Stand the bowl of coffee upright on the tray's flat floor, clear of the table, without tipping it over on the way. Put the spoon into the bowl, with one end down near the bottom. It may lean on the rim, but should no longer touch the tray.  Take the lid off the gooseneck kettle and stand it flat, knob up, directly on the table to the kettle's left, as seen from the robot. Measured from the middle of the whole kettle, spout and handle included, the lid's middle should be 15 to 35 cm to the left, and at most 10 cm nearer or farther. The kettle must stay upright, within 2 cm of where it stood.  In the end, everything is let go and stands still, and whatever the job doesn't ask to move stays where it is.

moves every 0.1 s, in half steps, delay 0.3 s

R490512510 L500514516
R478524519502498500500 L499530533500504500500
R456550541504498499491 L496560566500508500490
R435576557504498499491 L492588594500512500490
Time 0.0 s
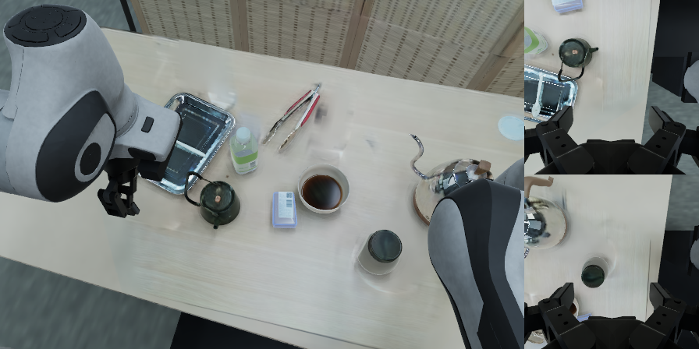C563 R576647294501600501477501403085e547562179 L453648321500600498478498403085e425563208

R419596567504498501486 L488610613498514500486
R412608573504498501493 L489622623497514503492
R411612577504498501488 L488624632495516503488
R411612579502498502493 L490624638495516503492
R411610579502500502486 L490624639497516503488
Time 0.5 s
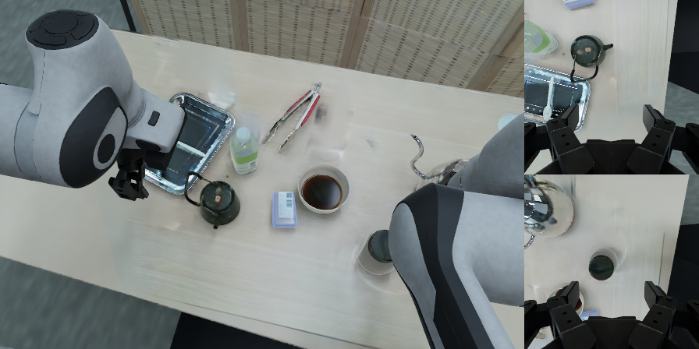C563 R567655302502600505480505402071e548560185 L453658333502600501473502404069e428558221

R411610579502500502491 L489624642497516505492
R410608584505500503486 L490626639497516503488
R409606588505498503493 L492626639498516502493
R414604585502498502488 L492626639498516500488
R420602581502498500493 L493624635498516500493
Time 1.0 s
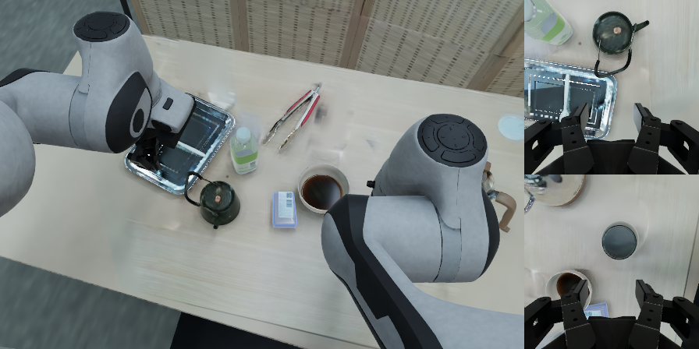C563 R551673315503600509483510402054e550555205 L451678354501600501465501406050e434555253

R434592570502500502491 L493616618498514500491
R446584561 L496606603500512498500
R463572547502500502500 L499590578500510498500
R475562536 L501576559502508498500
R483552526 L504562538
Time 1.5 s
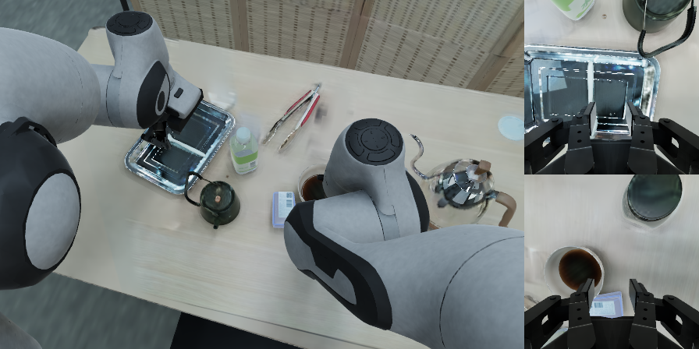C563 R537689328503599513485513402039e551556229 L450697375499600500456500410034e440564281

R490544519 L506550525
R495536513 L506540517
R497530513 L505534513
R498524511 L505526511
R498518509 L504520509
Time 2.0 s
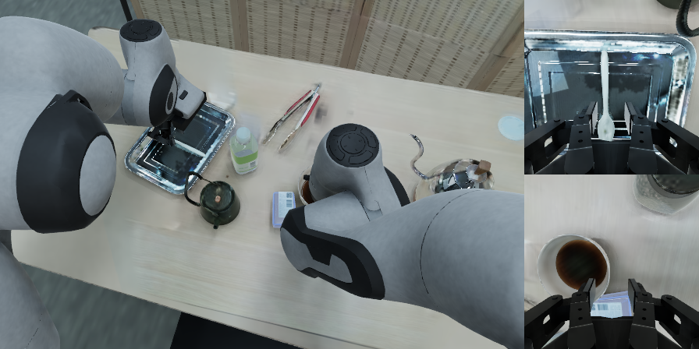C563 R534697332503599513486514402038e552559241 L449708382498600500453499412032e442571293

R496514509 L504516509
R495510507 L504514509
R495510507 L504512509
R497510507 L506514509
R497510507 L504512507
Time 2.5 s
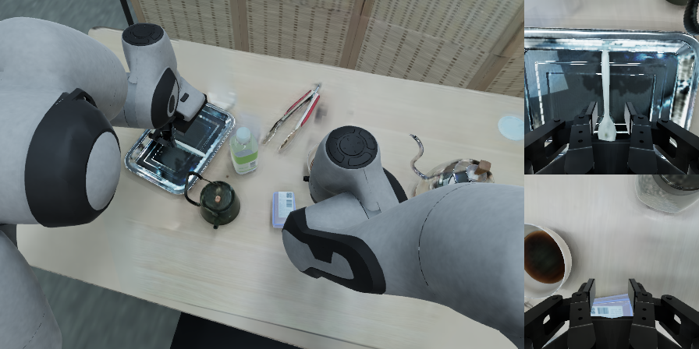C563 R534700332503599513486513402038e553560244 L449711383498600500453499412032e442573295

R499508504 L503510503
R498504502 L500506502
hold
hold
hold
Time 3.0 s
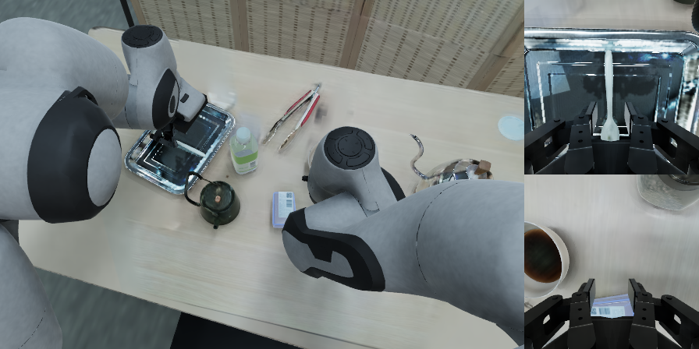C563 R533701333503599513485514402038e553560245 L449713384500600500453500412032e442574296

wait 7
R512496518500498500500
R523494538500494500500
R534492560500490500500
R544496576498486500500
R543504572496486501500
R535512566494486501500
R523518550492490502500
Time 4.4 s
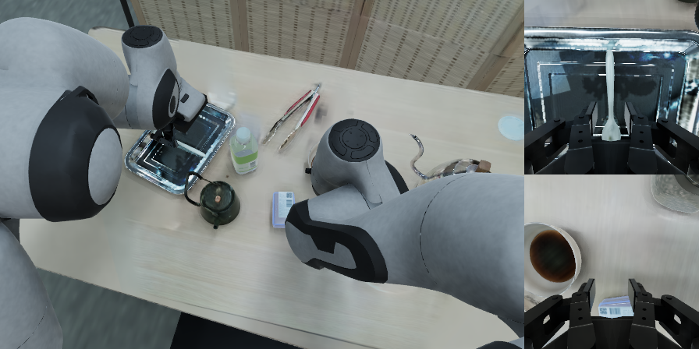C563 R535699339503599516487516402038e554561247 L449713384500600501453501412032e442574296

R515522538492492502500
R508524525492494502500
R505526513492494502500
R504520507494494501500
R505514503494494501500
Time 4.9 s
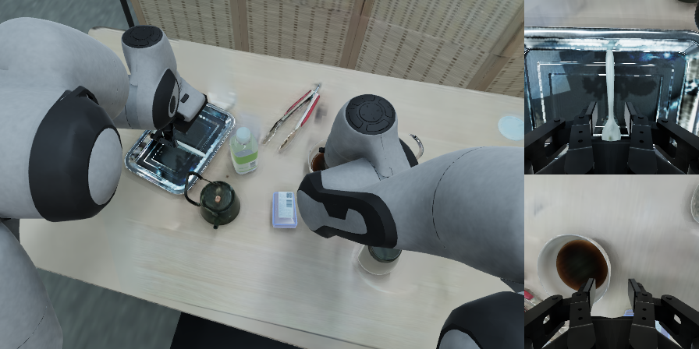C563 R541699349502599517491517402038e556564253 L449713384500600501453501412032e442574296

R505508503494496501500
R505506503496496501500
R504506501496496501500
R504506501496496501500
R504506501
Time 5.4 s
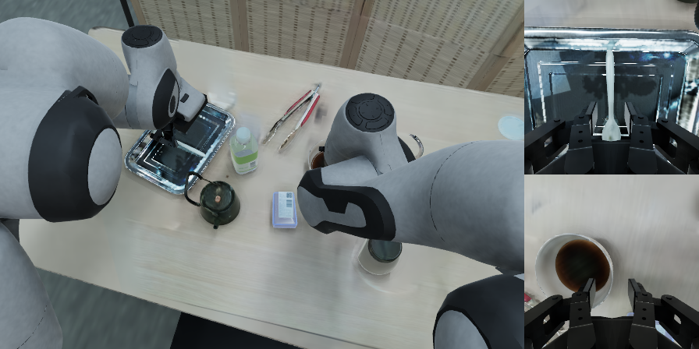C563 R541702350502599516492516402038e557565255 L449713384500600501453501412032e442574296

R502504502
hold
hold
R496500499
R495500497
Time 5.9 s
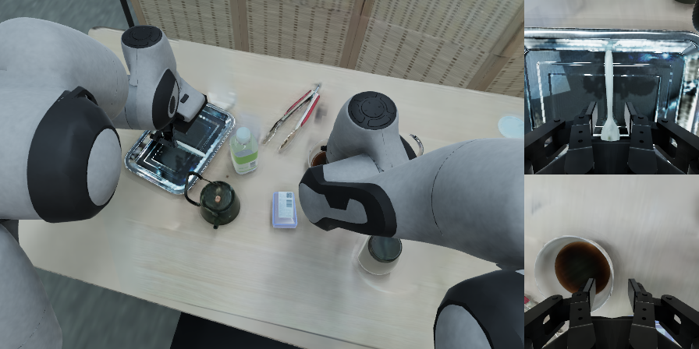C563 R542702350502599514494515401038e557566256 L449713384500600501453501412032e442574296

R495498497
hold
hold
hold
hold
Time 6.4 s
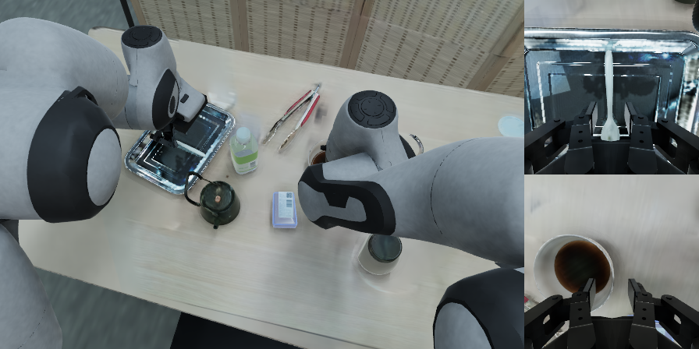C563 R542702351501599514494514401038e557566256 L449713384500600501453501412032e442574296

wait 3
R500514500 L498510502500498500500
R500530502 L497522505500494500500
R500542502 L497530505
R501548506 L497538507
R501546512 L498542509
R502540518 L497542513
R500532520 L497538515
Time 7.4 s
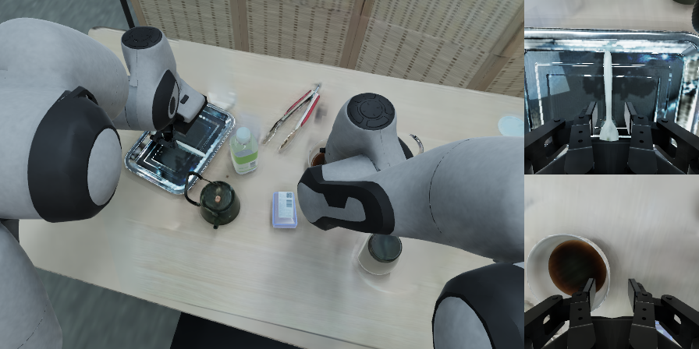C563 R542705349501599512494512401038e557567258 L449713383500600500453500412032e442574296

R498526521 L500534516
R498518521505502497500 L500526518
R498514519505502497500 L500520518
R498510519505502497500 L500518518
R500508516506502499500 L500516518
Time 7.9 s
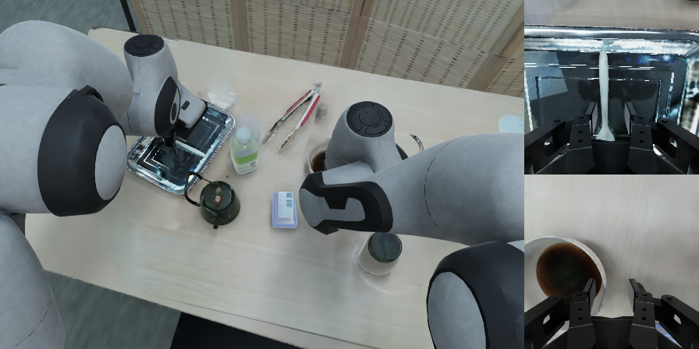C563 R542711349500599511494511401038e558569261 L449718382500600499453499412032e442576298

R499506515506502499462 L500516518502496500467
R501506514506502499462 L500516516502496500467
R501506512506500499465 L499512515500498500472
R498506509504500499474 L500508508500498500482
R499504504502500500484 L501502504500500500491
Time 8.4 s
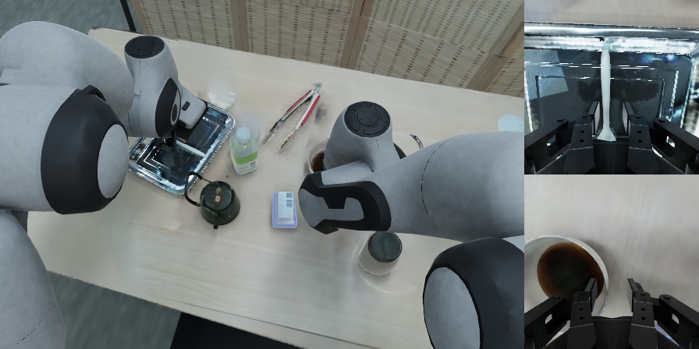C563 R542711350501599512494512401030e558570262 L449719383500600500454500411023e443577299

R498502502500500500493 L502502498500500500493
R500502498 L501502496500500500493
L501502496500500500493
L501502496
L501502496
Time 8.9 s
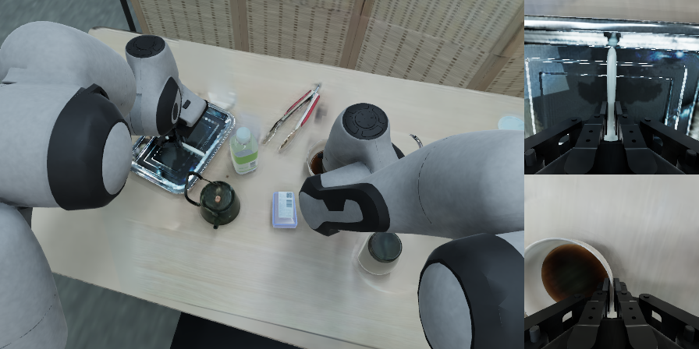C563 R542712352501599514494514401005e557570263 L449720385500600501455500411007e443578300

L501502496
L501502496
L501502496
R500488498 L501486496
R500476498 L501472496
R500452498 L501442496
R500428498 L501414496
R501416496 L499400494
R503412495 L497398488
R506430490 L495420485
R506450489 L494444481
R505466485 L491464477495502503493
R505476485 L491474477495502503493
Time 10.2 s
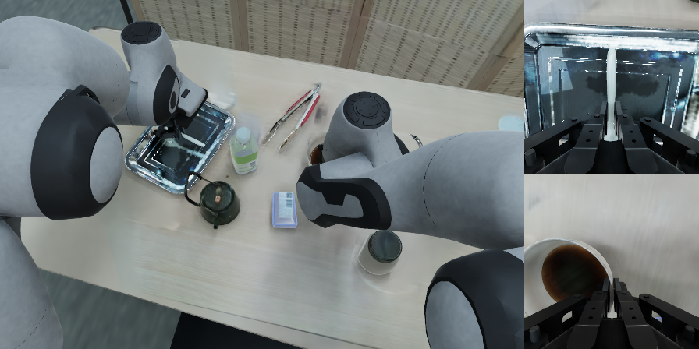C563 R541705353501599515493515401005e557568260 L450711387501600503455503411007e442574296

R505478485 L491476479495502503493
R505478485 L490474484495502503493
R505478487 L491474488
R504480489 L492478492
R502488489 L494486493
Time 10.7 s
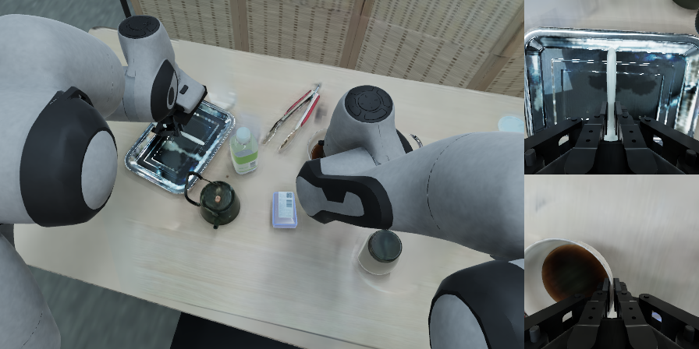C563 R541702353501599514493514401005e557567258 L450708386501600501455502411007e442572294

R501496494 L499496496
R499502496
R500504500 L502506502
R498504502 L502506502
R499502504 L503504503
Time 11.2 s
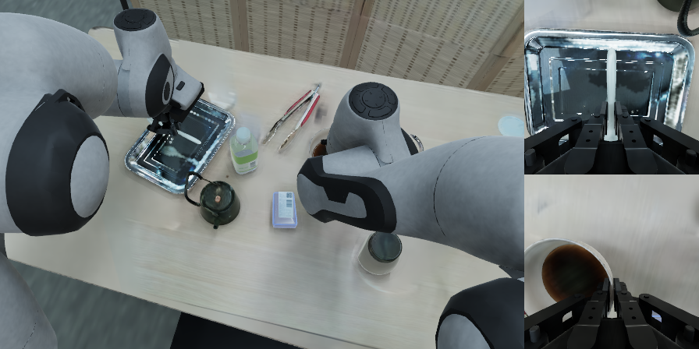C563 R542699351501599514494514401005e557565255 L449704384500600500455500411007e441570292

R499502504 L501504506
R499502504 L501504506
R499502504 L499504506
R499502504 L499504506
R499502504 L499504506
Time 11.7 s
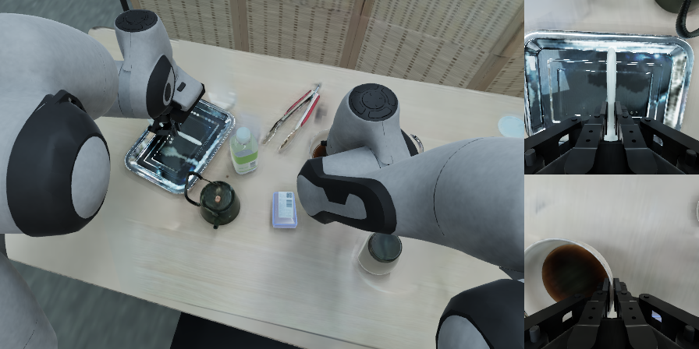C563 R542699351501599513494514401005e557565254 L449704384500600500455500411007e441570291

R499502504 L501504506
R499502504 L501504506
R499502504 L501504506
R499502504 L501502506
R499502504 L501502506
R499502504
R499502506
R499502504
R499502504
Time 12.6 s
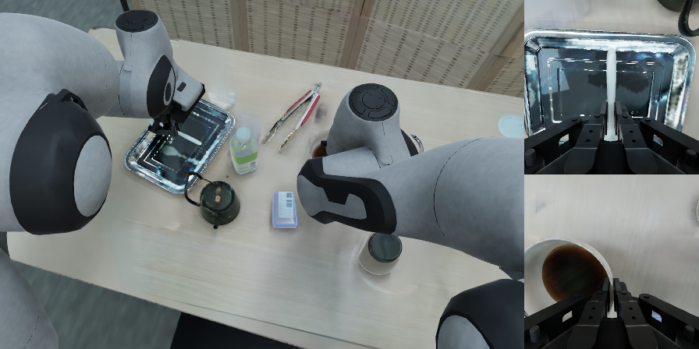C563 R542699351501599513494514401005e557565254 L449705384500600500455500411007e441571292

hold
hold
hold
hold
hold
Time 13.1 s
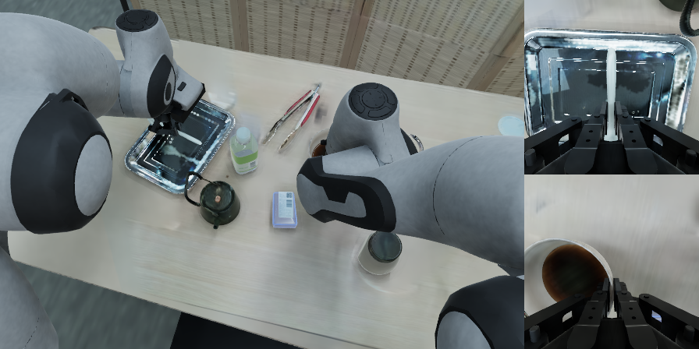C563 R542700351501599513494513401004e557565255 L449705385500600500455500411007e441571292

R500478500 L488494501498498492493
R500456500500502500496 L474488502495496487493
R498412498500504500496 L446476504490494474493
R497372495500506498496 L423464505485492462493
R486342491497508497496 L407454506481492453493
R475328487497508497496 L403448507480492447493
R446336489497508497496 L408448510482492445493
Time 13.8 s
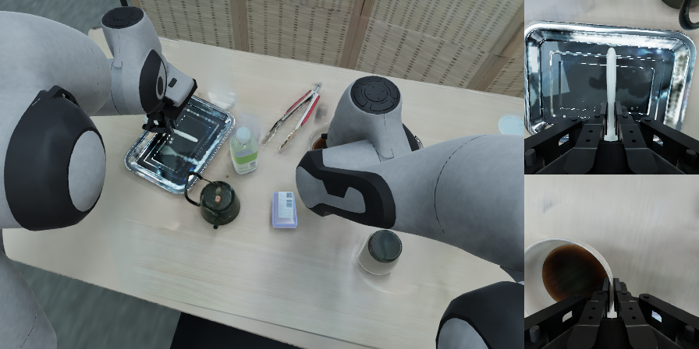C563 R541695354500599515492515401004e556564253 L445704385506600498458501409007e438571293

R425352494497510497496 L415450515481492443493
R396386501498514498496 L422454517481494443493
R375414507496516499496 L423456521483494442493
R362448514494516499496 L424458525483494442493
R357472521493514497496 L422458526485494444493
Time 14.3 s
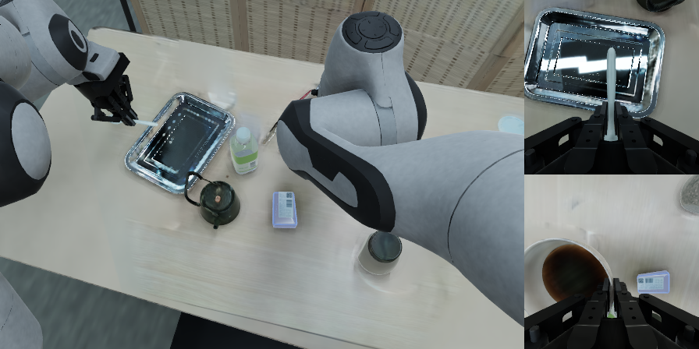C563 R532666356501599516487516402004e552558240 L424695386535593489468501405007e425573294

R357494532495514495496 L436464526489496451493
R359508538495514495496 L450468525491496459493
R358516542495514495496 L478476521495500470493
R359518546495514495496 L498480517500504480493
R357522548497514495496 L509482514501504485493
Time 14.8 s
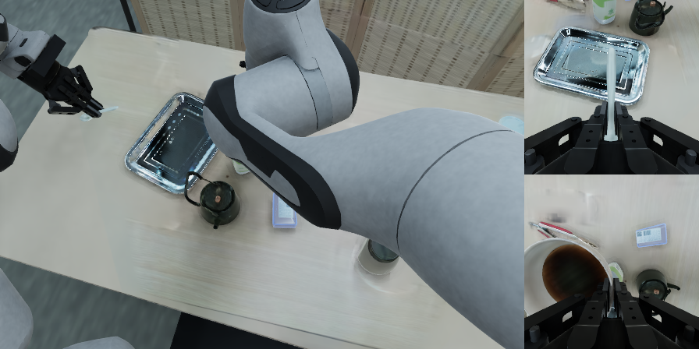C563 R504656358501599516481516403004e548560243 L407688387562577483475499403007e411582301

R357526548497514495496 L514480509502504489493
R359540548499516494496 L511478506502504489493
R363550549499516494496 L509480502502502489493
R375572548499516494496 L504484501502502491493
R386588548498518492496 L500492500501502494493
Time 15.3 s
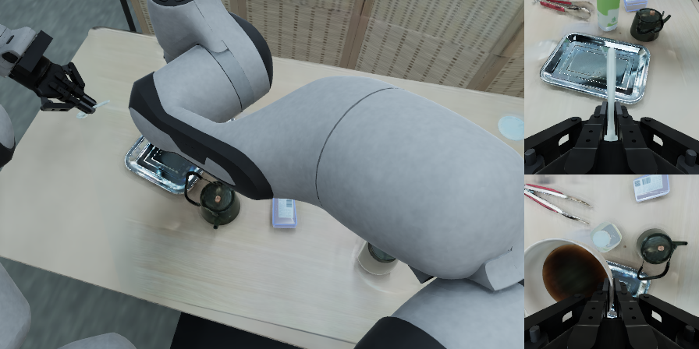C563 R475660364501599515475514404004e540569259 L405688389567572482476498403007e406588304

R406610546500518492496
R419626543500518492496
R442636535503516493496
R460638531503516493496
R476620530505514495496
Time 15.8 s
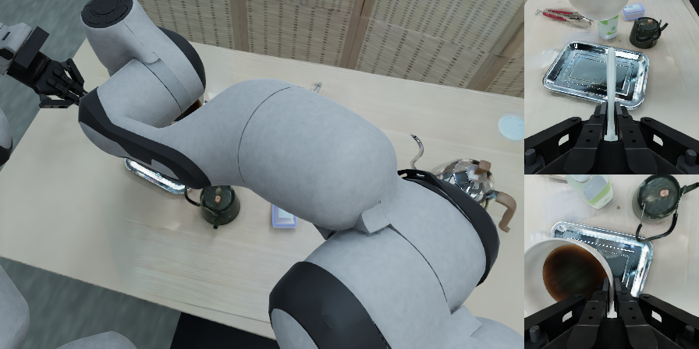C563 R452676369502599513469513406004e527586272 L405686390570569482475500403007e406589304

R488602527507512496496
R493574526507508496496
R497552521507506496496
R498534519507506496496
R498522517507504496496
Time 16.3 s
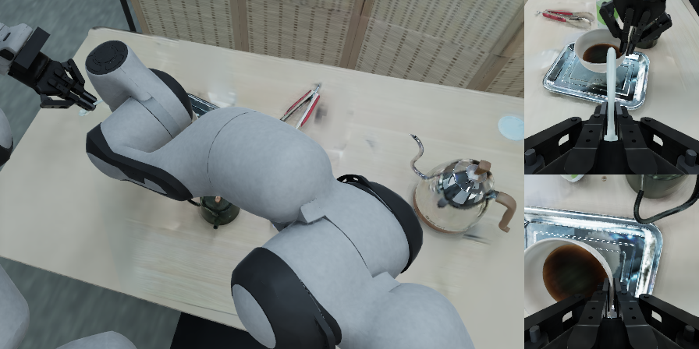C563 R445703371504599510462511408004e519602279 L406686390570569481474500403007e405589304

R497514515507504496496
R499510515507504496496
R499504515507504494496
R501504512507502494496
R501504512507502494496
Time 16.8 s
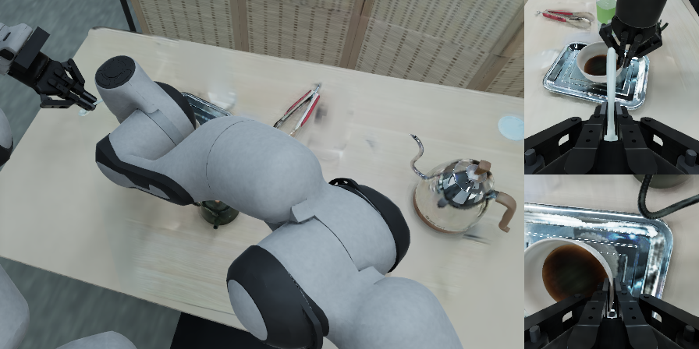C563 R445711371503599510461511408004e518608281 L406686390570569481474500403007e405589304

R502504510507502494496
R502504510507502494496
R502502510505504497496
R500502508505502497496
R502500508
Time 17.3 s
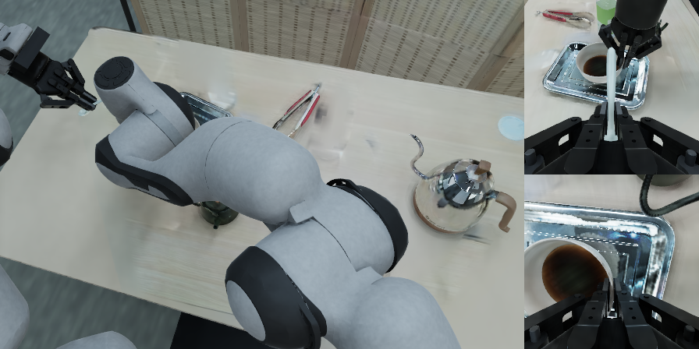C563 R445711372504599511461512409004e517608281 L406686390570569481474500403007e405589304

R501500506
hold
hold
hold
hold
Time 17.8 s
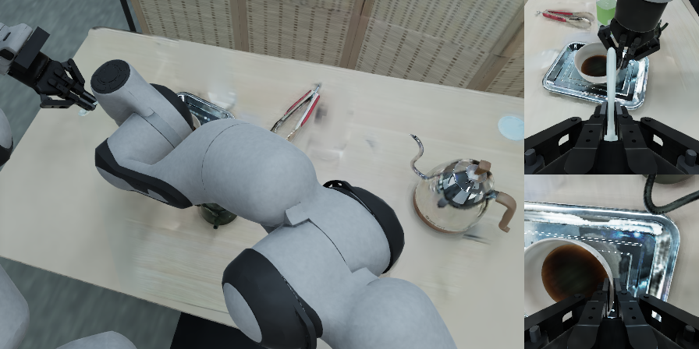C563 R445711373506599514461515409004e516609281 L406686390570569481474500403007e405589304

hold
R500498498500500500530
R500498498500500500530
R500498498500500500528
R502500498498500500519
R502500498498500500510
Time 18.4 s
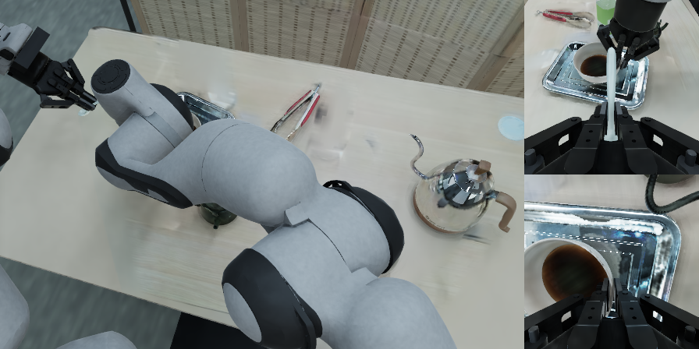C563 R445711373506599514461515409011e516609281 L406686390570569481474500403007e405589304

hold
hold
hold
hold
hold
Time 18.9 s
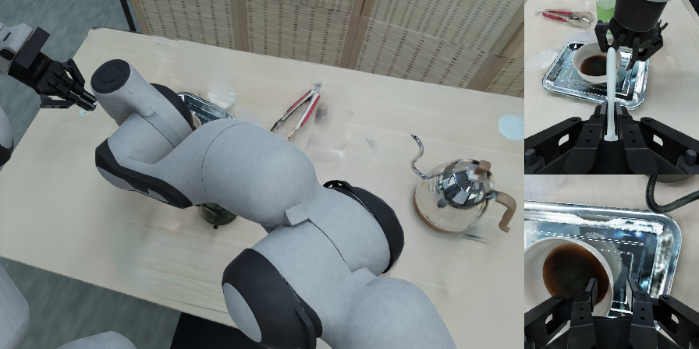C563 R445711374506599514461515409034e517608281 L406686390570569481474500403007e405589304

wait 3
R499478494
R498456490
R497412486498508500500
R498374484498514500500
R506344482496524501500
R516330480496532501500
R541338474496538501500
R565352471497544503500
R605386466494546501500
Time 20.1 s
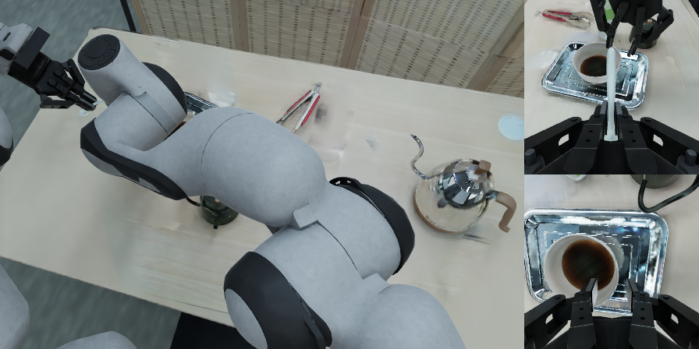C563 R444695374505599514454514413034e518602278 L406686390570569481474500403007e405589304

R638416459494546501500
R664452453494544499506
R674474445496542499506
R673488441498538500506
R671494439498538502500
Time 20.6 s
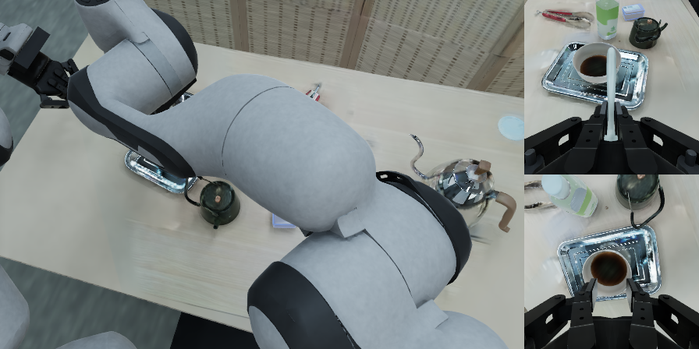C563 R456670373505599511432511427035e525587272 L406686390570569481474500403007e405589304

R669496438499536504500
R669494438501538504500
R667492440501538504500
R665492439501536504500
R661492442503536503507
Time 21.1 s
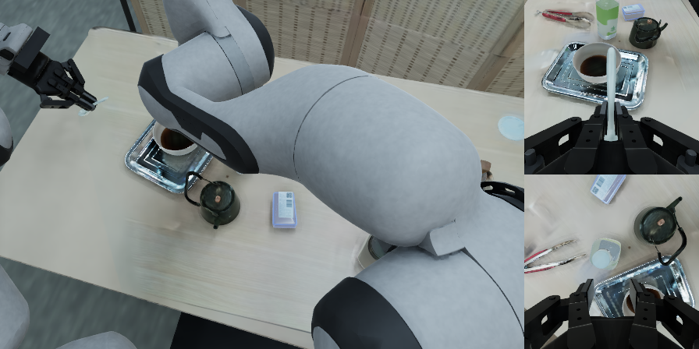C563 R487667369506600506417509445042e538573263 L406686390570569481474500403007e405589304

R657492443503536503507
R656492445503536503507
R654492445501538506500
R654492447501538506500 L518500498
R653494450503536505500 L538500496
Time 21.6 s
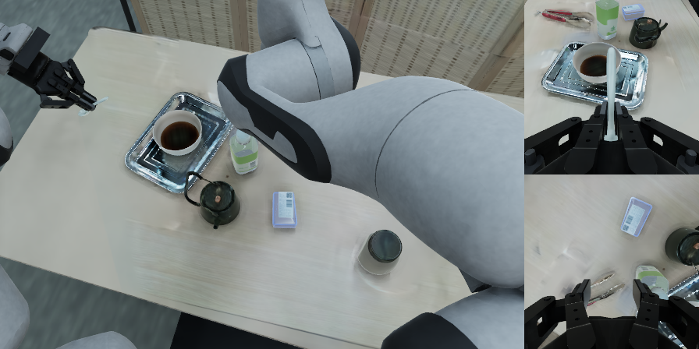C563 R518666363506600503407507464049e547564252 L406686390570569481474500403007e406589304

R651494450503536505500 L578500493
R649496451503536505500 L611500492
R647496451501534506507 L639498492
R645496453501534506507 L653496488504494501493
R646496455501532506506 L655496486504494501493
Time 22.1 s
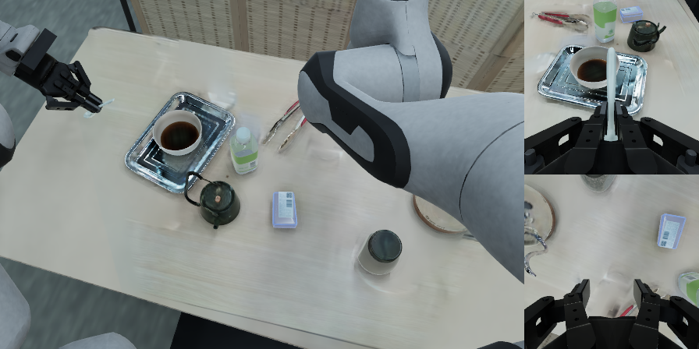C563 R549665357505600501401505487050e554560245 L411686388569569479473499404007e408587303

R644496458501532504500 L652496483504494501493
R644496458501532504500 L646502482504492499493
R642494456501532506500 L638508484504492499493
R638502457499534506505 L608532488504492499493
R634508460499534506505 L578554493504492499493
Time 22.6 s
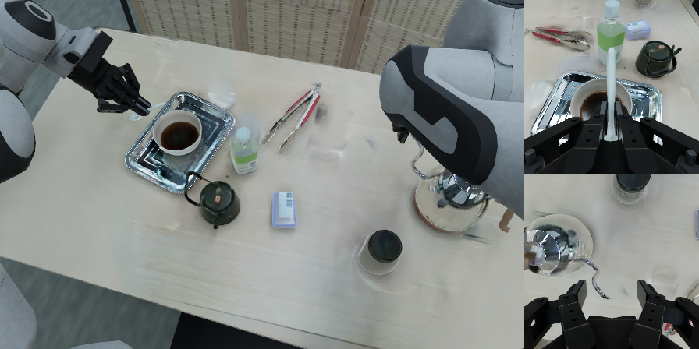C563 R579664352504600500401504511058e559559241 L439686386569569479471499404007e418579300

R606530470499530506500 L543568499502492500493
R578550481497526507500 L520576506502494498493
R542564495499518504500 L507572515503494497493
R517568504500514502500 L505568521505496495493
R504560507500510502500 L507558523505496495493
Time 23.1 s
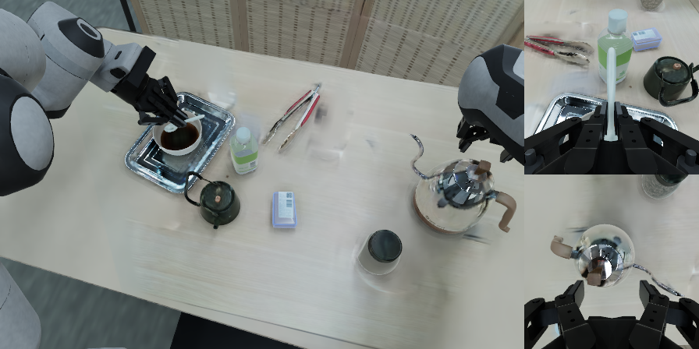C563 R605665345501600500406502533063e564559241 L457693382568570479473498404007e424577299

R499550506500506502500 L507548523507498494493
R498536502 L508538527507498494493
R498528502 L508530527507498496493
R498518500 L508522529507496496493
R498512500 L508516529507496494493
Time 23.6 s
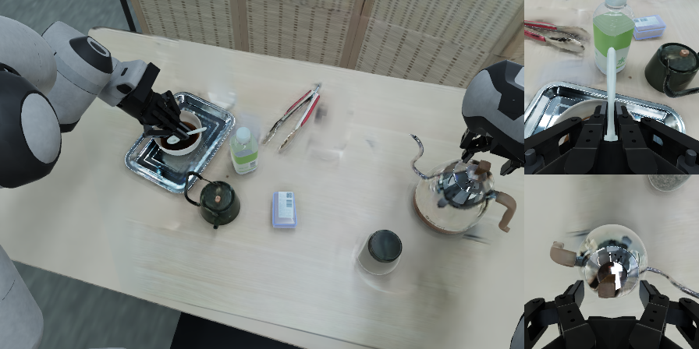C563 R609675344500600498408501539063e566561246 L456702380568570479473497404007e423580302

R498508500 L510512528507498494493
R498506500 L510512526507498494493
R498506498 L510512526507498494493
R498506498 L510512526505498495493
R498508498 L507512523505498497493
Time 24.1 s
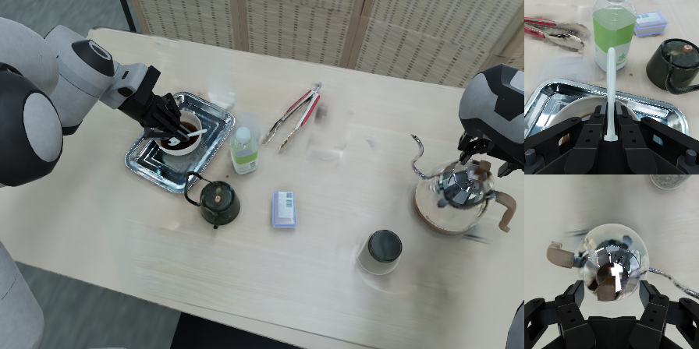C563 R609677345500600498408501539063e566562247 L456704380568570479474497404007e423581303

R497506497 L504510518
R499504496 L501506512
L499500506
L498496502
L498496498
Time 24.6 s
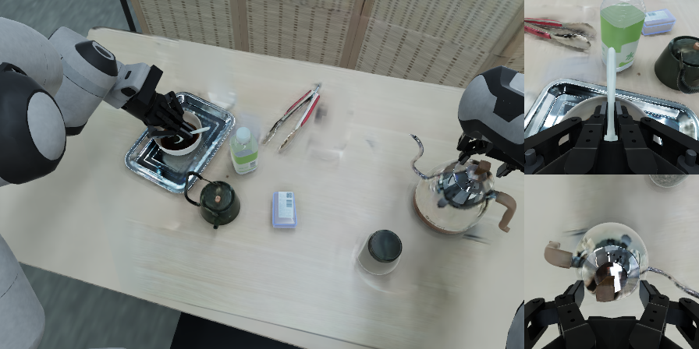C563 R609678345499600499408500539063e566562247 L458706383569570482475500403007e423583305

L499496496
L501496496
L501498496
L501498496
L499498496
L499498496
L499498496
R502498502500500500491 L499498496498500500521
R507498503500502500491 L499498496498500500521
R511498504500502500486 L489488498498500500519
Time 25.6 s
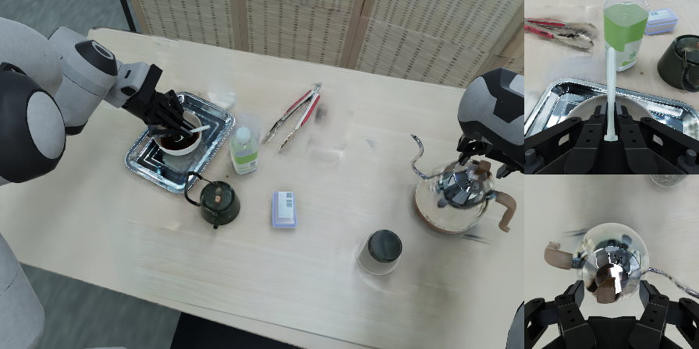C563 R609678345499600499408500540063e566562247 L457706384570570482475501403007e423584305

R511498506500502500493 L480478500498500500510
R510498508500500500495 L466452503498500500516
R506498509 L454428506498502500515
R506498509 L454406506498502500539
R504500509 L458394503496502501530
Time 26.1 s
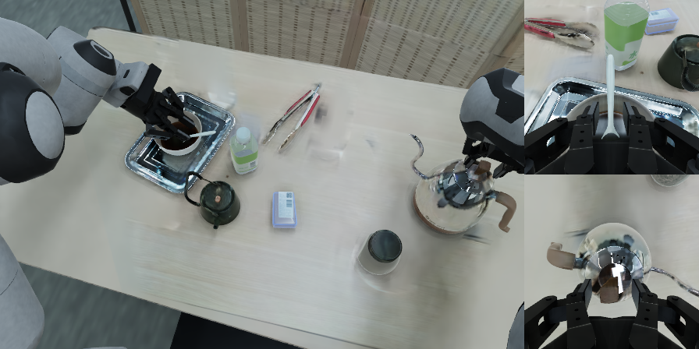C563 R610678344499600499409500541047e566562247 L456705385570570483475501403031e422583305

R504500509 L469406499495502503540
R504500507 L478424495495502503533
R503502505 L488454492495502503524
R503504503 L493478489492502502515
R502506502 L495494489492502502506
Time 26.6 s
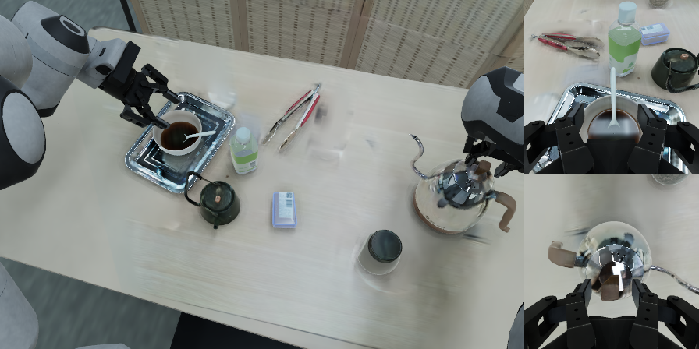C563 R610677345500600499409500541047e567562247 L450690387571569485476503403065e421578300

R502504500 L493500489492502502500
L493500489493502504500
L493500489493502504500
L494500493494502501500
L498498498
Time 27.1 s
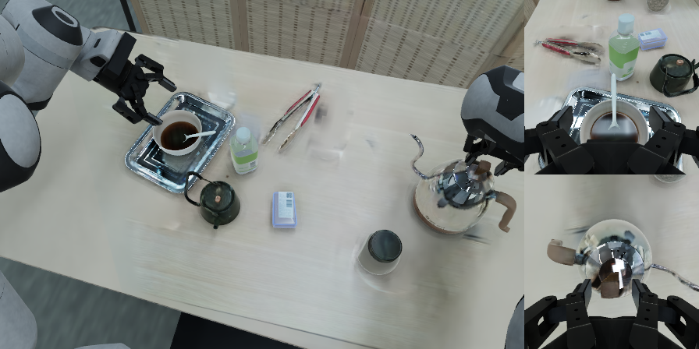C563 R611678346500600499409500541047e567562248 L449686387570569484475503403085e421576298

hold
R497498497 L501498504
L501500504
L501502504
L500504502
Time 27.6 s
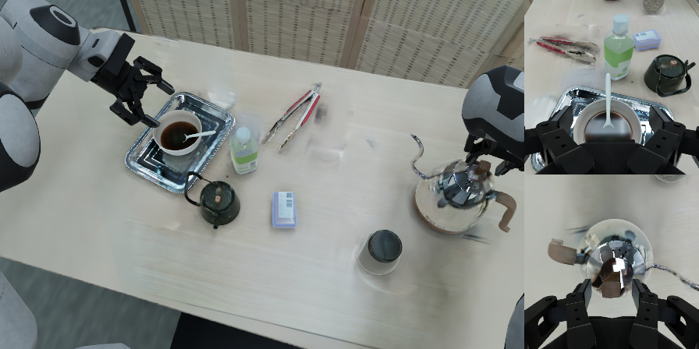C563 R611678346500600499409500541047e567563248 L448685386570569482475500403085e421576298

L500504502
L500504502
hold
hold
hold
hold
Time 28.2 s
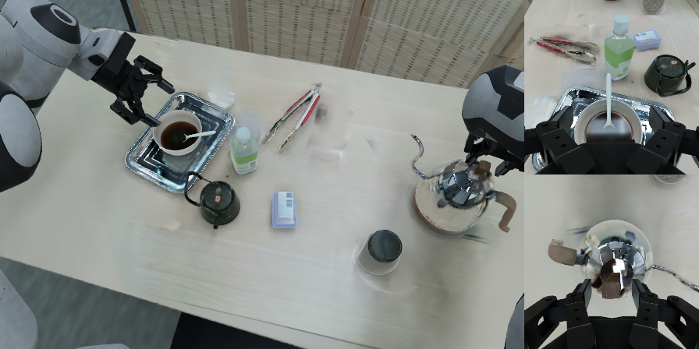C563 R611678345499600499409500540047e567563248 L449685386570569482474500403085e421576298

hold
hold
R500498498502500500460
R500500498500500500460
R500500498500500500460
R500502498500500500466
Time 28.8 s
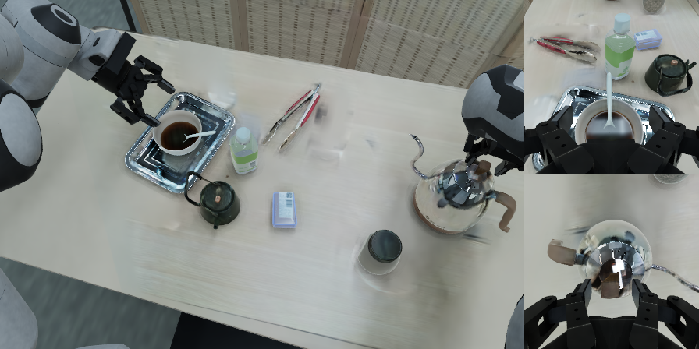C563 R611678345499600499408500540045e567563248 L449686386570569482474500403085e421577298

R500502498500500500475
R498502498500500500479
R498502498500500500479
R500502498500500500479
hold
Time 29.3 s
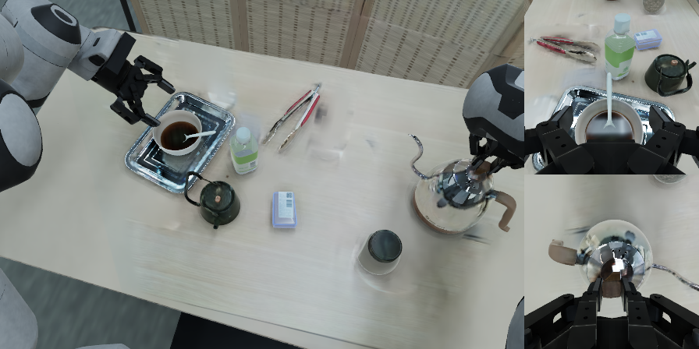C563 R611677345499600499409500540021e567562248 L449686386570569482474500403085e421577298

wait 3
R500488502
R502476508
R502448508
R502422508
R504410509
R507404513
R508432508
R510464506
R511486504
R511496506
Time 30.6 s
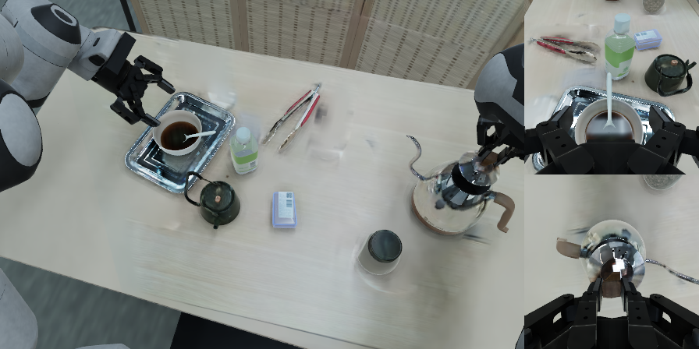C563 R610667346498600499408498540021e566561244 L449686386570569482474500403085e421577298

R511498506
R512498508
R512498508
R512498508
R510500506
R507500505
R504502501
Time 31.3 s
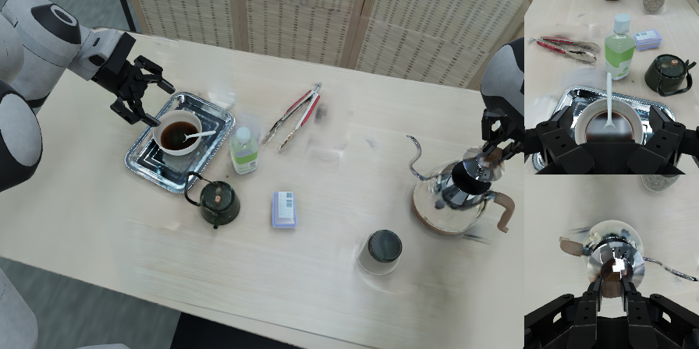C563 R610664346498600500408499540021e566560243 L449686386570569482474500403085e421577298

hold
hold
hold
hold
hold
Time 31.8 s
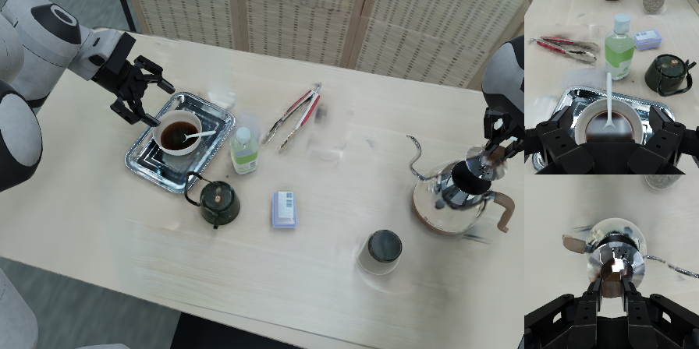C563 R611664346499600499408500540021e566560244 L449686386570569482474500403085e421577298

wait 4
R479500497
R460502495
R420506491
R388512484
R363514481
R351514484
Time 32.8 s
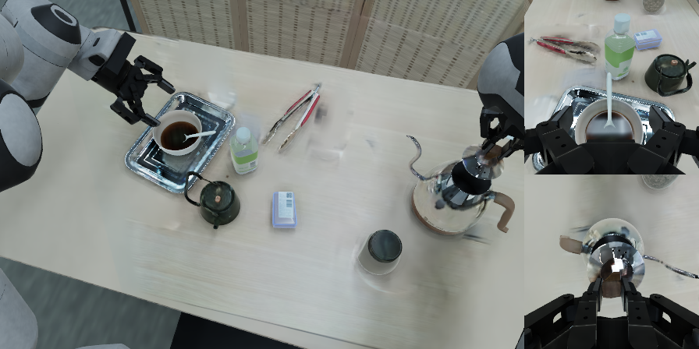C563 R609664347499600498409500541021e565560244 L449686386570569482474500403085e421577298

R351514494
R353514504508500498490
R363526518508500498490
R372536531506500499490
R397572533506502499490
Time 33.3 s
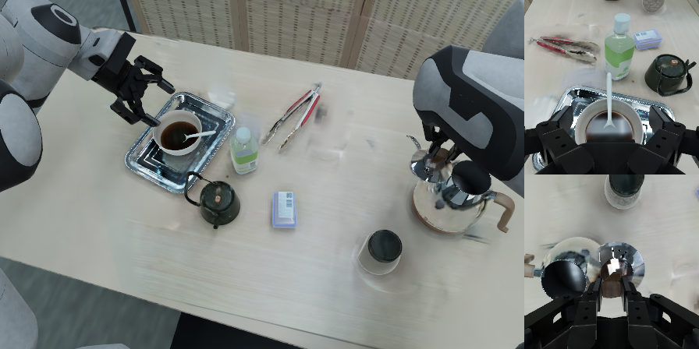C563 R583667347499600496408501540021e560559241 L449686386570569482474500403085e421577298

R420606534
R449638530
R468658523
R484656518
R489650515
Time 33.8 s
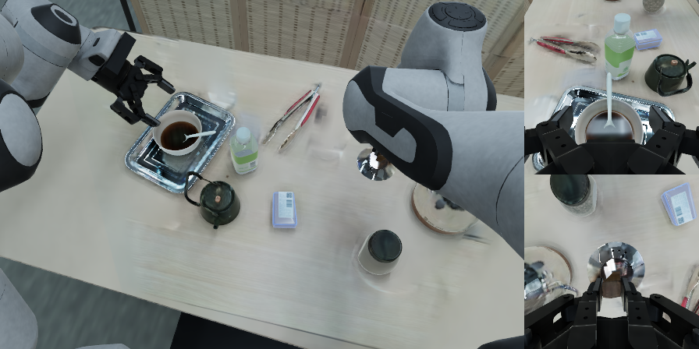C563 R560676351500600498409501540021e556561245 L449686386570569482474500403085e421577298

R492624512e481546572
R494604510e476542559
R494578510
R496560509507498503490
R498546511507496503490
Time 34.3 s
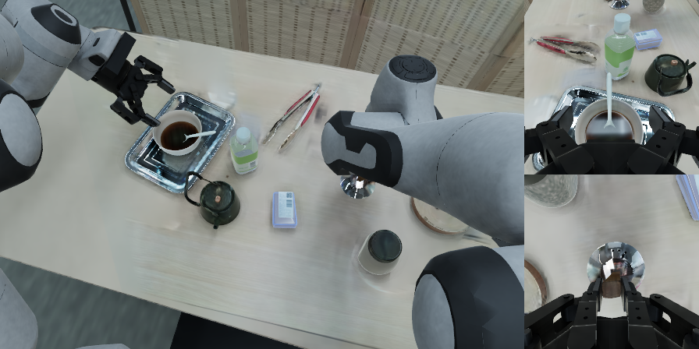C563 R557702353501600497409502541021e555568260 L449686386570569482474500403085e421577298

R502538510505496503490
R502530510505498503490e480516519
R501526512505498505490e475516518
R499520515507496503490
R499514515507496503490
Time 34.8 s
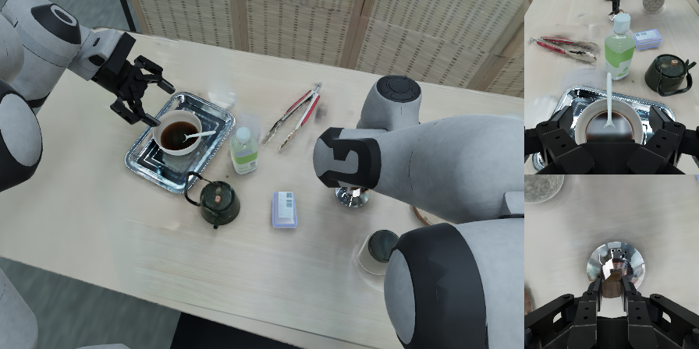C563 R557712352501600496409503542021e552573266 L449686386570569482474500403085e421577298

R501510512507496503490
R503508512505496503490
R505508511505498503490
R502508510505498503490
R502508508
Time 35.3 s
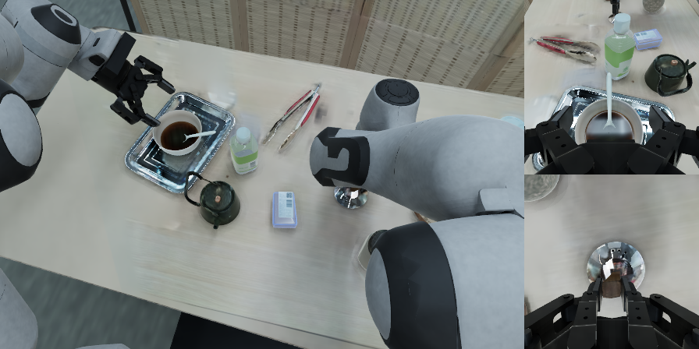C563 R556714353501600497409502542021e549574267 L449686386570569482474500403085e421577298

R501508506
R498504502
hold
hold
hold
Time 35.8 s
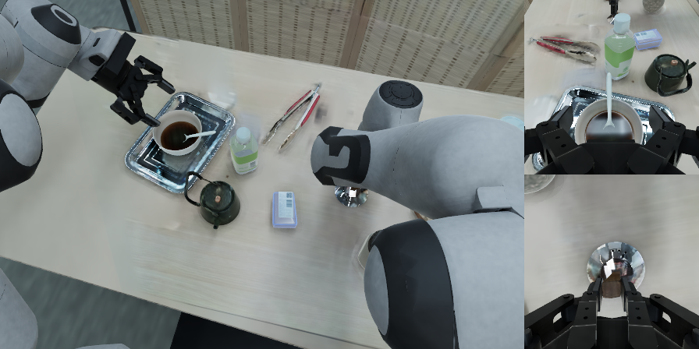C563 R557715354500600499409500541021e549575268 L449686386570569482474500403085e421577298

R500502500500500500525
R500502500500500500525
R500502500500500500525
R500500500500500500518
R500498500500500500509
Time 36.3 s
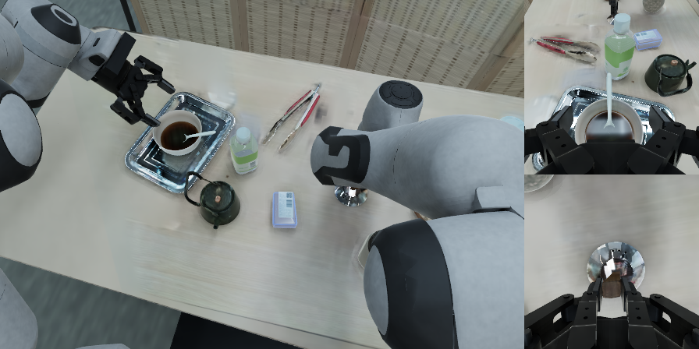C563 R557715354500600499409500541025e549575268 L449686386570569482474500403085e421577298

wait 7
R500478498
R500458498
R500420498500500500524
R501386494498500500524
R501382487498500500535
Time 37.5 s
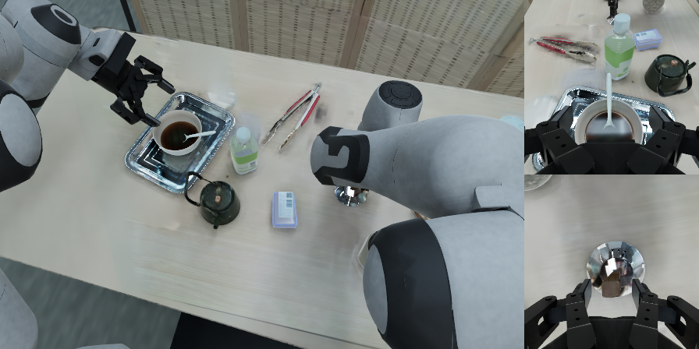C563 R557715354500600499409500541047e549574267 L449686386570569482474500403085e421577298

R502390483496500499527e499452433
R503428479495502497518e495468452
R501462477495502497509
R499488478493502497500
R501500477493502497500
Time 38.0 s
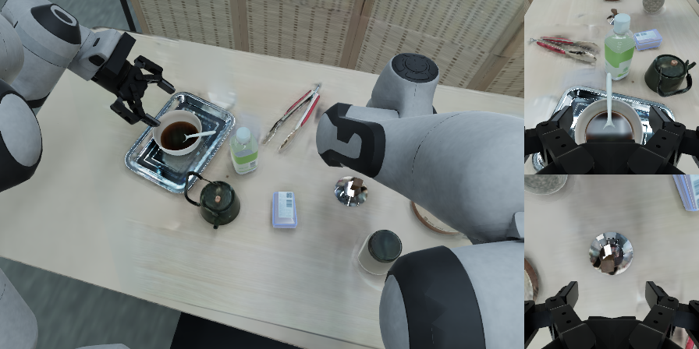C563 R557698357499600502408498540080e550569260 L449686386570569482474500403085e421577298

R503502477493502497500
R505502478495502497500
R504500483
R501498487
R500494492
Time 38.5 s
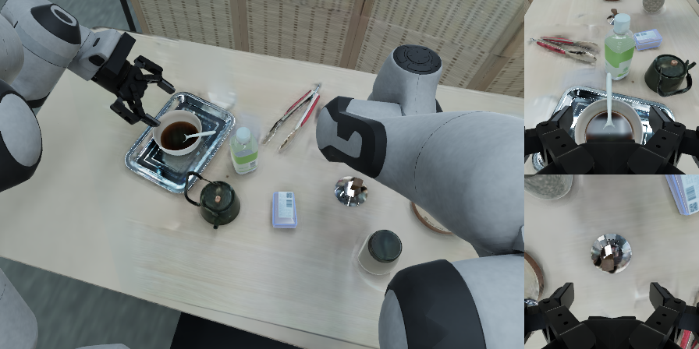C563 R556695356499600501408499540085e549567257 L449686386570569482474500403085e421577298

R499492496
R500494498
R500496500
hold
hold
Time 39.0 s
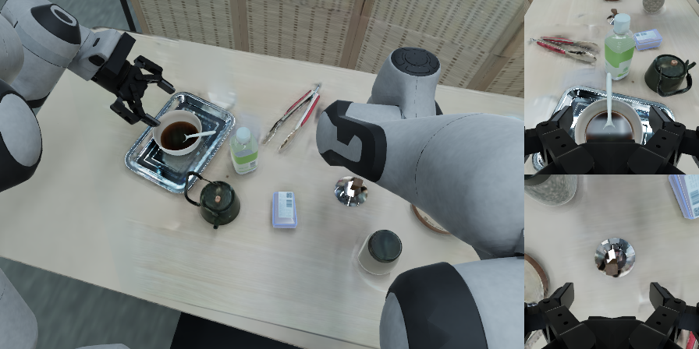C563 R557695354500600499409501540085e549567257 L449686386570569482474500403085e421577298

hold
hold
hold
hold
hold
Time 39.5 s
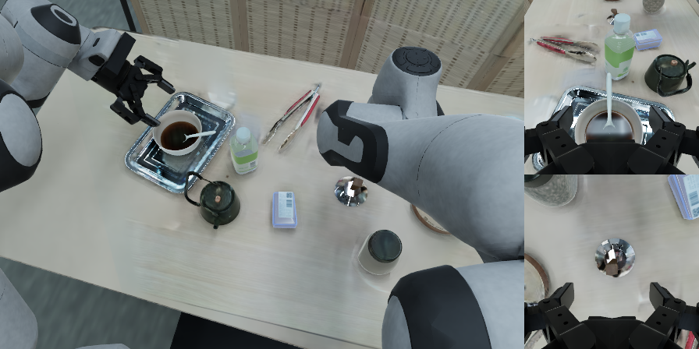C563 R557695354500600499409500541085e549566256 L449686386570569482474500403085e421577298

hold
hold
hold
hold
hold
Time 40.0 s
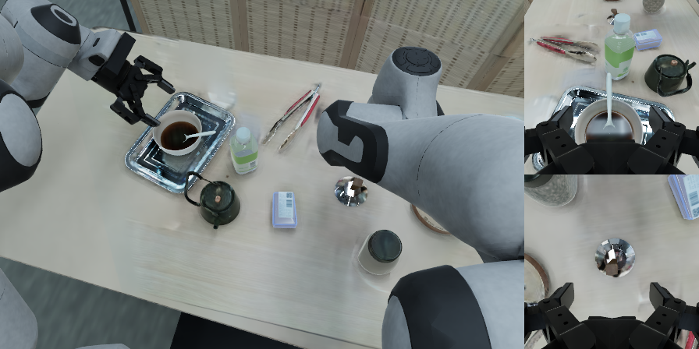C563 R557695354500600499409500541085e549566256 L449686386570569482474500403085e421577298

hold
hold
hold
hold
hold
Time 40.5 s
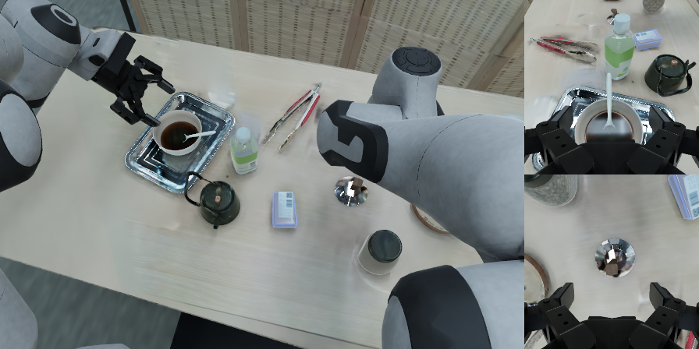C563 R557695354500600499409500541085e549566256 L449686386570569482474500403085e421577298

done
